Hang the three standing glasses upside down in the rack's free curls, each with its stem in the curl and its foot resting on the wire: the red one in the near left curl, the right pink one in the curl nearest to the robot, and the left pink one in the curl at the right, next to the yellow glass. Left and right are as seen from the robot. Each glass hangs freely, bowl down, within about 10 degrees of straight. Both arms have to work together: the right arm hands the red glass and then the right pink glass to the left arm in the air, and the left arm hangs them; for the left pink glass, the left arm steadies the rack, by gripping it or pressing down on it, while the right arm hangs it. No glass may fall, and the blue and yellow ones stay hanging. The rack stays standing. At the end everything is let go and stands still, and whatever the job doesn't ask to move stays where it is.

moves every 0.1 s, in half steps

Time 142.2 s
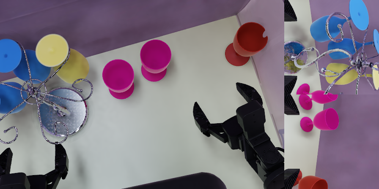C581 R544752296465558574590499544106e602681178 L436750263488556582599501514105e460682133

R507508505502502501495 L513500500501506498500
R515518512504504501495 L527500501501514498500
R534542523508512503482e516514525 L559500502503530497500e426484492
R549560535511516504484e519526537 L584500503505544493500e408484496
R560582539512518502469 L608502501503558492500
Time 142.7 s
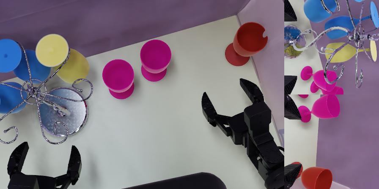C581 R552761302470551581594499535088e603685183 L451749264512553584599497488105e447681133

R568590546514522503475 L621500501505564491500
R571594549515524505465e479564556 L624496505507566492500
R571594551517522506475e484566573 L624498505505566491500
R561586548514518503470 L610496508507558492500
R553578541511518504480 L595496509506550494500
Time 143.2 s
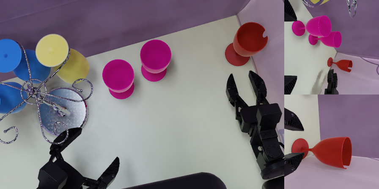C581 R568780313484539591598499518047e597699194 L479749265556547568579492440105e429686143

R534550529509514503483e483540560 L566498505504536495500
R525534520504508501491e503522550 L540498506503522497500
R505516510502500501495 L518502502503510499500
R499506504 L506500502
R496500501
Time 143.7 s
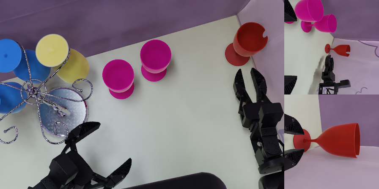C581 R574788317489534593599500511030e594705204 L489748265569544558567492426105e425691150

R496500501
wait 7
R498504510
R497508520500502500500
R495516543500506500500
R493522559500510500500e489524560
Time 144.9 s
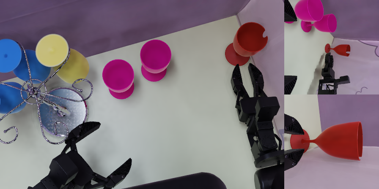C581 R573790323492535593600501508030e592707208 L489748265569544557567492426105e425691150

R491522571501510498500e487524572
R489520572501506498500
R493516553
R496510535500504500500
R499506515500502500470
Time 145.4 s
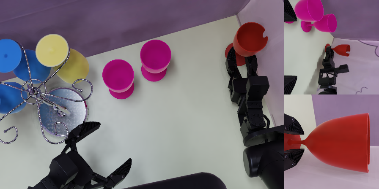C581 R571794335497534594600500503025e587712221 L489748265569544557567492426105e425691150

R500502506500502500470e506500513
R503502499500502500480e508498507
R500502500501498498493
R503502499500500500493
R503502499500500500493
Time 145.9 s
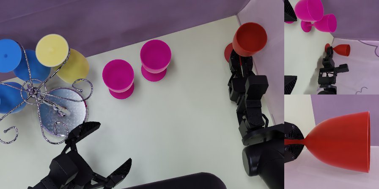C581 R571794336497534594600500503008e588712222 L489748265569544557567492426105e425691150

hold
hold
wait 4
R499488497499496496493
R495476496500490494493
R483442488504478482493
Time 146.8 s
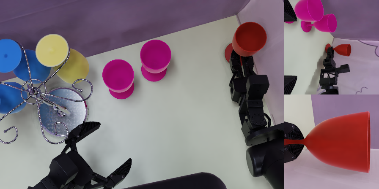C581 R570791335494534594600496508008e592710220 L489748265569544557567492426105e425691150

R473420480508470473493
R451410459521466454493
R433414439532468435493
R420428426536470430493
R422432429538472431493
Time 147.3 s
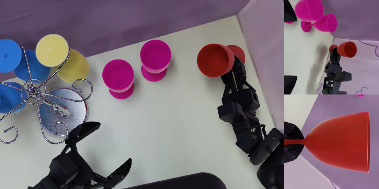C581 R556771323482518597577442525008e606701212 L489748265569544557567492426105e425691150

R422434429538474431493
R422432429540476431493
R422432427540474431493
R424432428538474431493
R423432430540476431493
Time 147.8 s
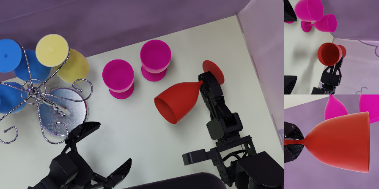C581 R537754306465499594517402505008e609697206 L489748265569544557567492426105e425691150

R422434429541476434493
R423440438548478439493
R424442445555480443493
R425450456562482448493
R427452461566480452493
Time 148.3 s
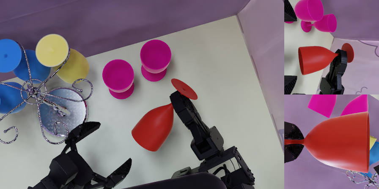C581 R517738291442480579467417454008e605699205 L489748265569544557567492426105e425691150

R429456466568480453493
R431454468568482453493
R441460476562484459493
R451462482555486465493
R469472491537492475493
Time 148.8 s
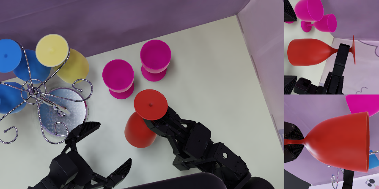C581 R501728282421469553455470416008e602703210 L489748265569544557567492426105e425691150

R484482498523496485493
R492488499511498493493
R499494502
R500496500
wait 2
L509504505
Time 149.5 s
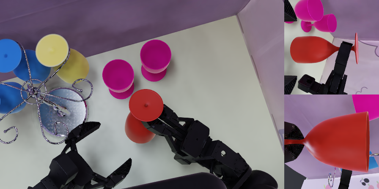C581 R499726282419469550455478413008e603703211 L489749265569544557567492426105e426692151

L517510512
L537520528498498499500
L551530540496498499500
L563530544
L560532545499500497500
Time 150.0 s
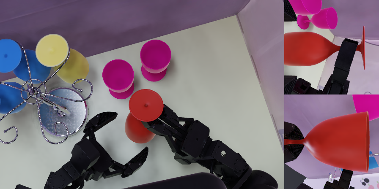C581 R499726282419469550455478413008e603703210 L500755273569545557567490426105e432700158

L545522534
L528514523
L512506513498498499461
L505502504498498499461
L499500502500500500465
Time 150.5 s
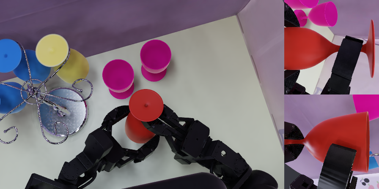C581 R499726282419469550455478413008e603703210 L505758277569545556567489427082e436705163

L501498503501500498481
L501498503501500498488
L500498500500500500488
L500498500500500500488
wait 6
R500500500500500500530
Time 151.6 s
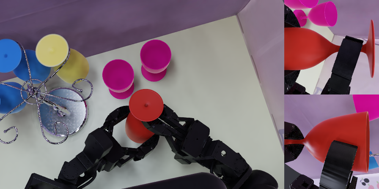C581 R499726282419469550455478413010e603703210 L505758277570545556567489426078e436705163

R500500500500500500530
R500500500500500500524
R500500500500500500510
hold
hold
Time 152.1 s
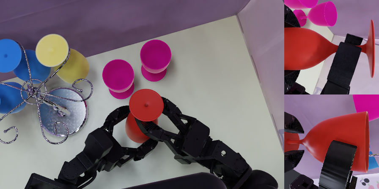C581 R499726282419469550455478413036e603703210 L505758277570545556567489426078e436705163

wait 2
R511504493
R521508489
R541522476496500501500
R556530469494500504500
R542540479479498516500 L490498492503494499490
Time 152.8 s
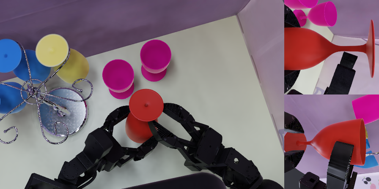C581 R508729278421467552456473415036e604702209 L505758277569544557567489427078e436703161

R521542495468498524500 L482494485504490499490
R502540505454498539500 L459490460511482500490
R499544515442500549500 L439484446518474498490
R491548512437498556500 L420490422518466498490
R494546517436498558500 L408488413518462496490
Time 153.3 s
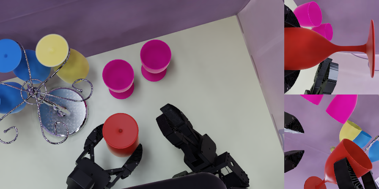C581 R512742282435468569478422442036e600704210 L490752266555532577582498443078e436692145

R497544520436500558500 L399496416511462498490
R501542522437500556500 L390504428506462500490
R502544524435500555500 L381506446502464501490
R508548526435500555500 L378512460497466503490
R512552530437502556500 L386510492494470504490
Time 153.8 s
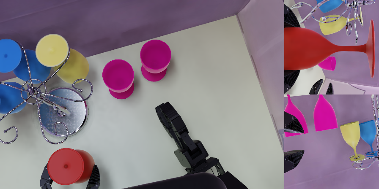C581 R513756287449486585527404500036e601704210 L461752253527529592596500472078e438679134

R516556533438504554500 L399510514493474502490
R518558538436504553500 L420506545493480502490
R521560542436502553500 L438504565493484502490
R521562542437502551500 L461494560497490501490
R523562542437504551500 L474494542
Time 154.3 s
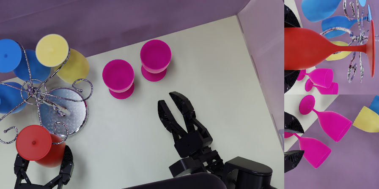C581 R517773296452516586568445549036e603704215 L445754264513535593599499486078e437682136

R522560540438504552500 L489498519
R522560540439504550500 L495498507
R515550542452502538500
R506538541466502530500
R496524535482502515500
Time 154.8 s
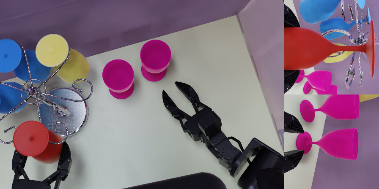C581 R520787304444534575580499560036e602706221 L444754265513534593599499487078e437683137

R489512530
R489504517
R497502508
hold
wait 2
R492502510 L490500511499498502490
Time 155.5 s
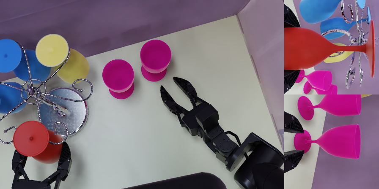C581 R518788307444535575580500560036e599707223 L444754265513535593599499487078e437683137

R485506518 L482502521
R472514537 L468500535
R463522550 L462500541499500502490
R458522557 L460500539
R460522558 L466498535
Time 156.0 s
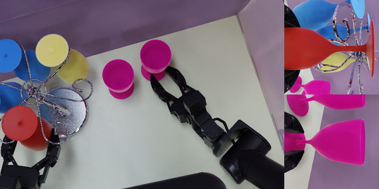C581 R510793318444535575580500560036e590711229 L436755274512535593599500487078e433687142

R470518542 L466500522
R478510530 L467498516
R491506514500500500463 L469500504
R496500505502500501463 L472500496
R498500499500500500473 L475502487
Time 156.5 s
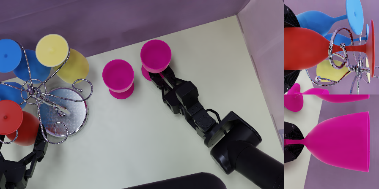C581 R507794323444534576581500559008e584713233 L429754276512535593599501487078e431688144

R499502497500500500492 L478502484
R501502498500500500493 L483504483
R501502498500500500493e507498511 L484502486502500501490
R502490501e522494510 L487502483504500499490
R504480501 L490504479
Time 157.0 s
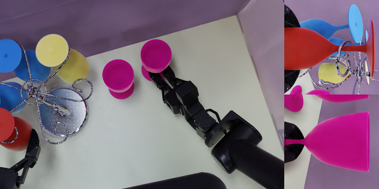C581 R507794323445535576581500559008e587712234 L425754272512533594599501487078e430686143

R508448501503498499493 L497506478503498499490
R513428498503500497493 L503504480
R520404480517500489493 L511506483503500499490
R523392461528500482493 L516504487504500499490
R519410447526500482493 L517506494505500498490
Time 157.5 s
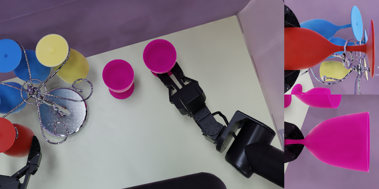C581 R512773320449529581580483557008e603706230 L426754268512529595599502487078e433686141

R514426445524500481493 L520506499
R508450460517500487493e528480470 L519504507504500499490
R505468474511500493493e515488476 L517500512506498500490
R506486489 L512502515506498500490
R503494497 L509500516506500500490
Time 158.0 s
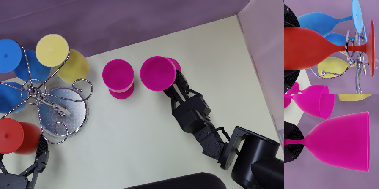C581 R514764313451524584579470554008e609702225 L430755270512525596599502487078e436690143

L504502518506500500490
L502504518508500501490
L500510513
L499518508
L501520504
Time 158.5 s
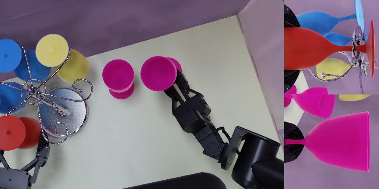C581 R514763313451524584579470554008e609702225 L430757273512521597599504487078e437694147

L503520503
L502512501
hold
hold
hold
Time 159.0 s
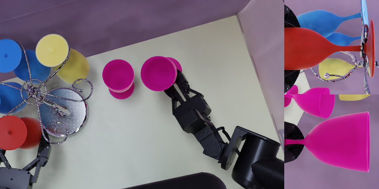C581 R514763313451524584579470554008e609702225 L430759274512521597599504487078e438695148

R501494496506500494493 L502500501502500501514
R505490491515500488493 L502500501502500501511
R508480477532502476493 L502502501500500500516
R512474466545502463493 L503502499498500499511
R512470455554502456493 L501502485498500499507
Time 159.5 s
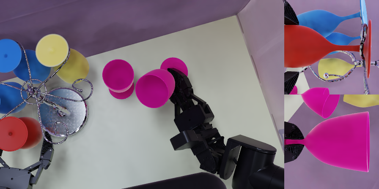C581 R517756309457507590569438538008e609702223 L430759274512520597599504487095e438695148

R517462453563504450493 L498502471
R516462450566504447493 L492504440
R516464450566504447493 L488506415
R509464452564506447493 L504506412496506501500
R500466453563506444493 L522498423494512500500
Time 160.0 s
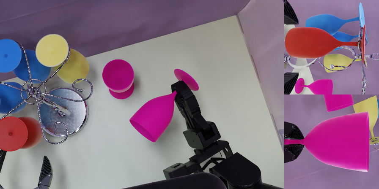C581 R521744298455471585528406483008e606703219 L431758258515521597599504484096e438688141

R480466456560504441493 L554482456487524500500
R465466462557506438493 L583472481483534500500
R449464464557506438493e470516489 L608458501485542501500
R443466464556506435493e473514499 L622458504480546501500
R448470468552508438493 L625454507480548501506
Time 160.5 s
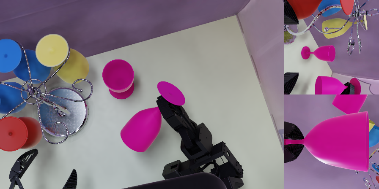C581 R510733287437461568474428435008e601706217 L455751255546536582587499452097e426676138

R471482481530504464493 L574468506489530500506
R469482480533504463493 L574470506490530498505
R458474474544506450493 L600478511485536501500
R461472477548508445493 L622466527487540500500
R477482487537508458493 L603492538492526499500
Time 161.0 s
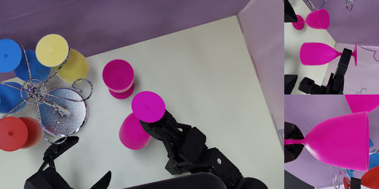C581 R499728280425467557452468418008e602705218 L479745258567545560569492428102e415678146

R491486497525506473493 L580512548498512499500
R499492504509504488493 L552520538
R503496503 L533514527
L515510512
L506504502
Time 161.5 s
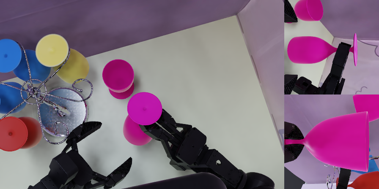C581 R498726280423470556448479417008e604703216 L489748265569544557566491426102e418689154

hold
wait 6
L509506505
L517510511
L535518526
L548528537
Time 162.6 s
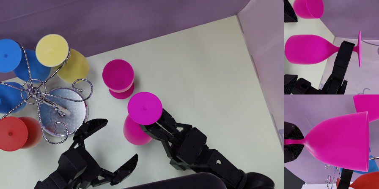C581 R499726280423470556448478417008e604703216 L494752268569545557567491426102e421693156

L557530542
L557530542499500497500
L542520532
L527512520
L511506510500500500463
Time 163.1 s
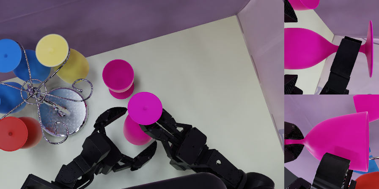C581 R499726280423470556448478417008e604703216 L504758275569545556567490426100e429702164

L505500504500498500463
L501498503502498501468
L502498501500500500484
L502498501500500500489
L502498501500500500489
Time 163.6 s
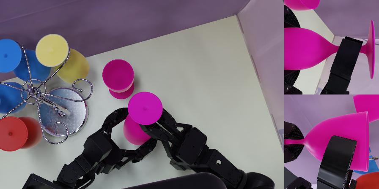C581 R499726280423470556448478417008e604703216 L504758276569545557567490427078e430703164

L502498501500500500489
hold
hold
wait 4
R500500500502500501530
R500500500502500501530
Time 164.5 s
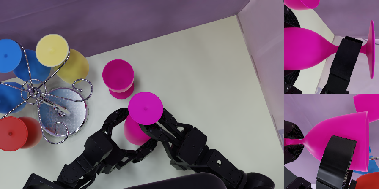C581 R499726280423469556448479417019e604703216 L504758276569545557567490427078e430703164

R498500499500500500524
R498500499500500500510
hold
hold
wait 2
R511504493
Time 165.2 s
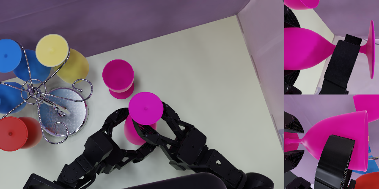C581 R499726280424469556448479417036e604703215 L504758276569545557567490427078e430703164

R523508485
R536522471496498501500
R547530464492498504500
R524536475476494513505 L491496495504494499490
R498538489464490523505 L482494491506486500490
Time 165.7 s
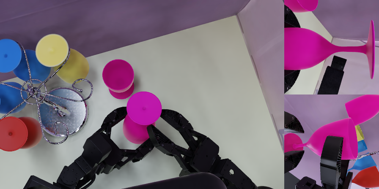C581 R507732276425470559451465420038e605703215 L503757276567544560570492429078e431701161

R471538498448484537512 L461492473511466500490
R456546505437480545510 L443484462516452497490
R445544505430476551515 L432488448514436497490
R443544509426478556511 L418490451511424498490
R445540510426478556515e487508512 L422502463499422496490
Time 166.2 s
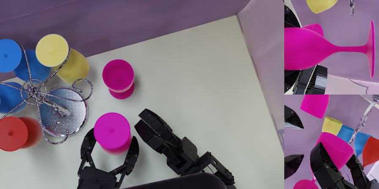C581 R497746278426476563490411455057e601706223 L484752270523532592597499476078e443691142

R448538513430478553511e488508515 L424512481491420497490
R468536524430484551515 L437510496489430496490
R473534528430486551511 L452512502488442493490
R489528530430488553515 L469508504493460495490e527516514
R504524536432492552511 L484504503494476498490e488520517
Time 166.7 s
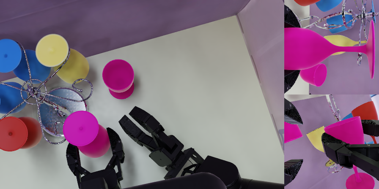C581 R490756283427484567539410522077e599708228 L469754269475540588596497529078e464690139

R518522538432494552515 L497502503498492499490
R522522538430494551510 L505498504
R523522536430494551514 Le468508507
R523522536430494551510 L503502497e459510508
R519522530437494545512 L504500499
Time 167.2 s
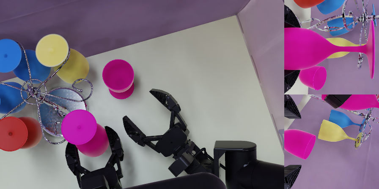C581 R495762292429496570568469567096e597708235 L469754269473540587595496531078e458693141

R516520525445494540509 L504500499
R510514514462496529507
R506508506477498517500 Le475506506
R500502500489498507500 Le475506506
L506500502
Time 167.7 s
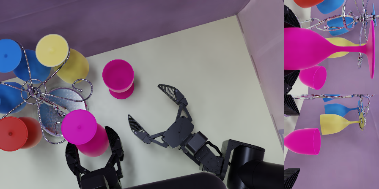C581 R497765295428501569569500572104e595709236 L469754270473540588595496531078e454694142

L504502499
hold
hold
R490500509 L491502507496500499490
R481500518 L479502516
R461500537 L462498529494500498490
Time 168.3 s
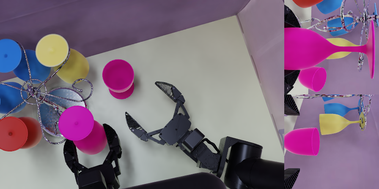C581 R494765297427501569569500573104e593710237 L467755271474543586595496531078e453694143

R445500550 L453502530491502495490
R438496558 L452494521494500494490e467504509
R442496560 L454494509493500495490
R457498548 L461496501497500497490
R471498534 L465494498
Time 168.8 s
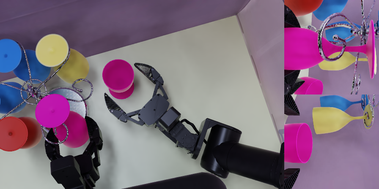C581 R481764309427500569569500573104e583713242 L456754275476549584595493531078e447694144

R488500517500500500461 L472500488504500499490
R497498508500500500461 L475500482508500503490
R503500503500502500466 L482506472509500505490
R501500503499502502481 L489506471509500505490
R501500503499500502488 L496508469508500507490
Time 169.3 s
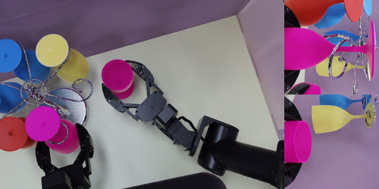C581 R480764310427500569569500573079e582713243 L451753270474540588595493532078e445691141

R501500503500500500488 L500506470507502509490
R504486499500502500488 L509508476507502509490
R507472498 L515506482507502511490
R512446491503500497490 L519506494505500508490
R515428488506500494490 L520504503505500504490
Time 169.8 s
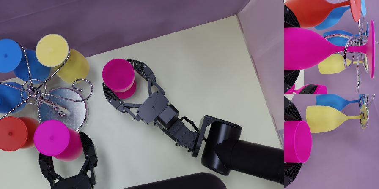C581 R482758310428501569569497572079e589710243 L454754267472532590595499530078e448691140

R517436489519502483490 L517502512506500502490
R517458489530504470490 L513502516506500502490
R515478495525504473490 L508502520505500504490
R510486497517504483490 L503502520504500506490
R504492499509502493490 L497502520504500506490
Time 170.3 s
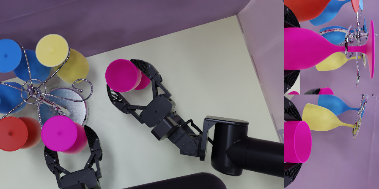C581 R485750308430502571568470567079e600706245 L456754271471527592595501530078e450695144

L493502519504500506490
L489504513502500505490
L488504510502500505490
L488510509
L490514505501500503490e488512515
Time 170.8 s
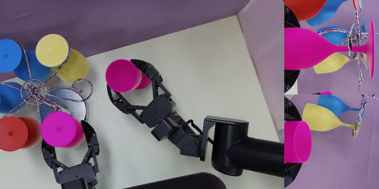C581 R485750308430502571568469567079e600706245 L453756274470524592595503530078e450697146

L495518502e488510515
L499520502
L502512501
L501504498
L503500499
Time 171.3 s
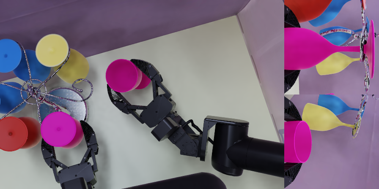C581 R485750308430502572568469567079e600706244 L452759274470523592595504530078e449699149

hold
hold
R502500501505500493490 L502502501500500500514
R504500499512502485490 L500502500500500500512
R508498501528506470490 L500502500500500500517
R511498500538506459490 L500502500499500502511
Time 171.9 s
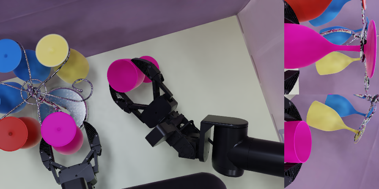C581 R486750309432502573564453561079e602705245 L453759274470523592595504530090e449699149

R514494497546508449490 L505498487499500502506
R518494496554510439490 L510494474
R515494493554508439490 L522488440
R515496493554508439490 L529482415
R509496493556506440490 L530466413499502497495
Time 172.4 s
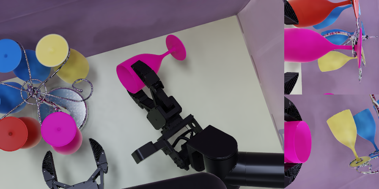C581 R492748309439499579521403515079e602705244 L457755262469522592595504531096e449692142

R503498492557502438490 L524446423501502498495
R493506489556494435490 L511410453503500499483
R486508486553488436490e483502530 L503388475503500499485
R481508487553482436490e488494540 L495368490505500498476
R483512489554480434490 L495368492505500498483
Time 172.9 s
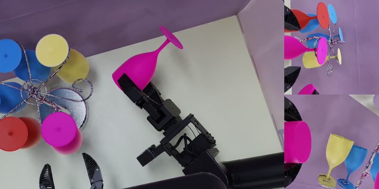C581 R489748306430497572466413464079e597705251 L458728253470519593595502531072e444676131

R484512492554480433490 L489380507503498497477
R483510494554480434490 L484394520501498496483
R485510495554480434490 L472426554499494497479
R486506497556482435490 L464458583494492498485e545548512
R485500499548484443490 L456474597494490498483e563588531
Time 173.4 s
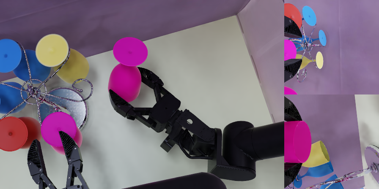C581 R485752302421512560439473425079e600697266 L453711265466524591594501535043e445673129

R483496500541484451490e521462535 L453482600497488497489
R487494500529488468490e516474521 L466486575499490497490
R494492504518496481490 L478484549502494501494
R497496503508498490490 L492494523
R498496499 L499496508
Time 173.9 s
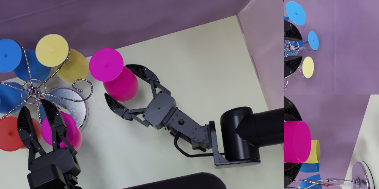C581 R483751302420519557442502419079e603692271 L446708279461525589592500540031e454690139

hold
hold
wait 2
L496504511
L491506520
L479512539
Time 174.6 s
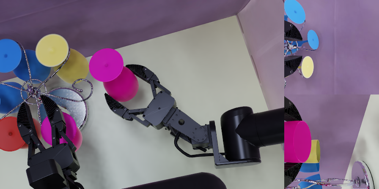C581 R483751302420519557442502419079e603692271 L446709282462526589592500540031e454692141

L472516554e484552556
L475510546e473542550
L480504531
L491504514500500500468
L496502505500500500468
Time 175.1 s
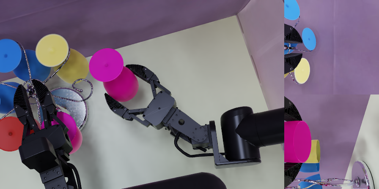C581 R483751302420519557442502419079e603692271 L442712290462525589592500540013e452700149

L497502501500500500479
hold
hold
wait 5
R486498497498498499490
R475498493494496498490
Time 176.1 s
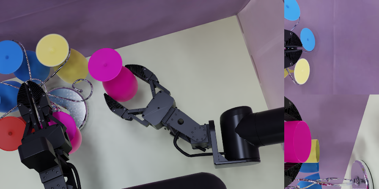C581 R481752302420520556443501418079e602691272 L441712290462525589592500540004e452700149

R454492487491492495490
R442490483489490494490
R440484483491488495490
R446488485494488494490
R453488489498484495490
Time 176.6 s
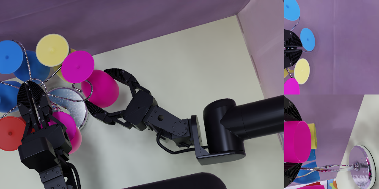C581 R469751297417530546451497413079e597691276 L441712290462525589592500540004e452700149

R457490489500480494490
R469494491506482496490
R475494487508482496490e491498507
R485506482511486500490
R487502489513490505490
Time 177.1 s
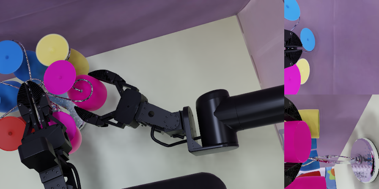C581 R463749294411530535464503407079e595690279 L441712290462525589592500540004e452700149

R494510483511492506490
R498510482511492506490
R505512481505492508490
R511510483502494511490
R516512485500494511490
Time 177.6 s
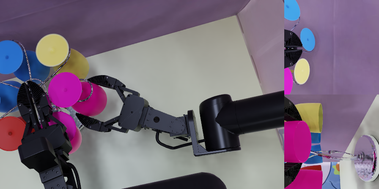C581 R463750290407519530471507405079e594693276 L441712290462525589592500540004e452700149

R516512487500494511490
R516510491499494508490
R514510492497494508490
R513506498497494509490
R515508501497494509490
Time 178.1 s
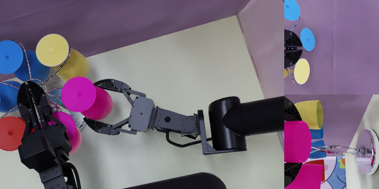C581 R466751288404511524476504403079e594695274 L441712290462525589592500540004e452700149

R509506510497496508490
R505504517498496506490
R497502520498498506490
R492502521497500508490
R488502517498500506490
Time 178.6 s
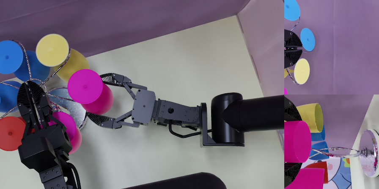C581 R466752292402505521479499402079e591697273 L441712290462525589592500540004e452700149

R486504514501500504490
R483502511
R481504506499502504490
R483504500
R484506496499500504490
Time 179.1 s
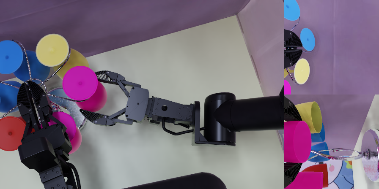C581 R462752293402502521479498402079e587700272 L441712290462525589592500540004e452700149

R490514498
R494520500
R498522499
R500520500
R500512500
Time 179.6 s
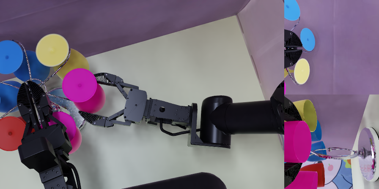C581 R461756293402501520480498402079e583702269 L441712290462525589592500540004e452700149

R499506502
R499504502
hold
hold
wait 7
R502504501500500500514
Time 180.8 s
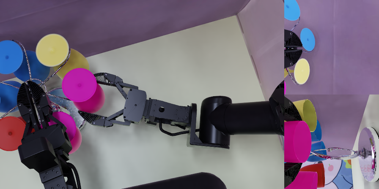C581 R461756293402501521479498402080e582703269 L441712290462525589592500540004e452700150

R502504501500500500511
R503502499500500500516
R497494497499500502510 Le486502503
R497494497499500502506 Le486502503
R499494497
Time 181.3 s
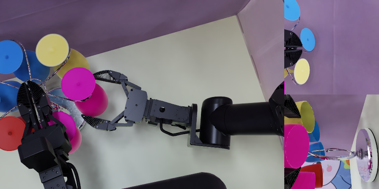C581 R462758293402502521479498402096e582703269 L441712290462525589592499540004e451700150

R497492497
R497492497
R499492497
R508492496
R519492494
R547494487 L500500500500500500522
R567496480 L500500500500500500522e481500506
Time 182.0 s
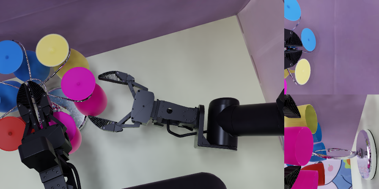C581 R468757292402501521479498402096e587702268 L441713290461526588592500540013e450700150

R576498479 L501482498504500501518e474498501
R573496480 L504464499509500503507
R555494484 L506440494515500505500
R535496487 L509424488519502507500
R512492491 L508434490516502504500
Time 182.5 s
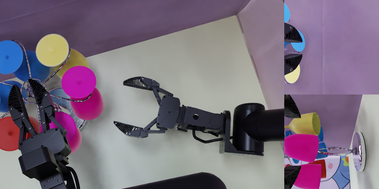C581 R482758289402502521479498402096e596699267 L442702288460516590592501540025e445698148

R502494494 L507456492512500502500
R499492496 L504474495508500503500
R499492496 L503488499
R499492496 L500492500
R499494497 L502492501
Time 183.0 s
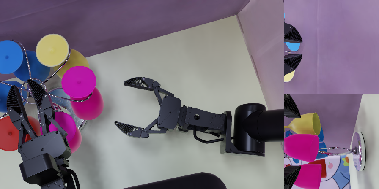C581 R482758289402501521479498402096e596699267 L442699287460512591592501540025e444697147

R499494497 L502492501
R499496497 L500490500
R499496497 L500490500
R497496497 L500490500
R499496497 L500492500
R499496497 L500492500
R499496497 L502490501
R499496497 L502492501
R499496497 L500492500
R499496497 L500490500
L500490500
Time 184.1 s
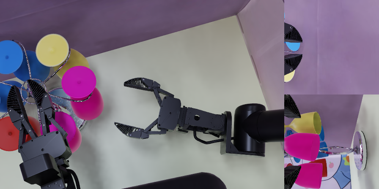C581 R482757288402501521479498402096e596699267 L442699287460512591592501540025e444697147

L500492500
L500492500
L500490500
L500492500
L500492500
L500492500
L500492500
L500492500
L502492501
L502494501
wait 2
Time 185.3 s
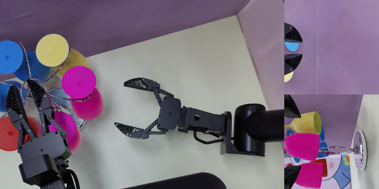C581 R482757288402501521479498402096e596699267 L442698287460512591592500540025e444696147

done
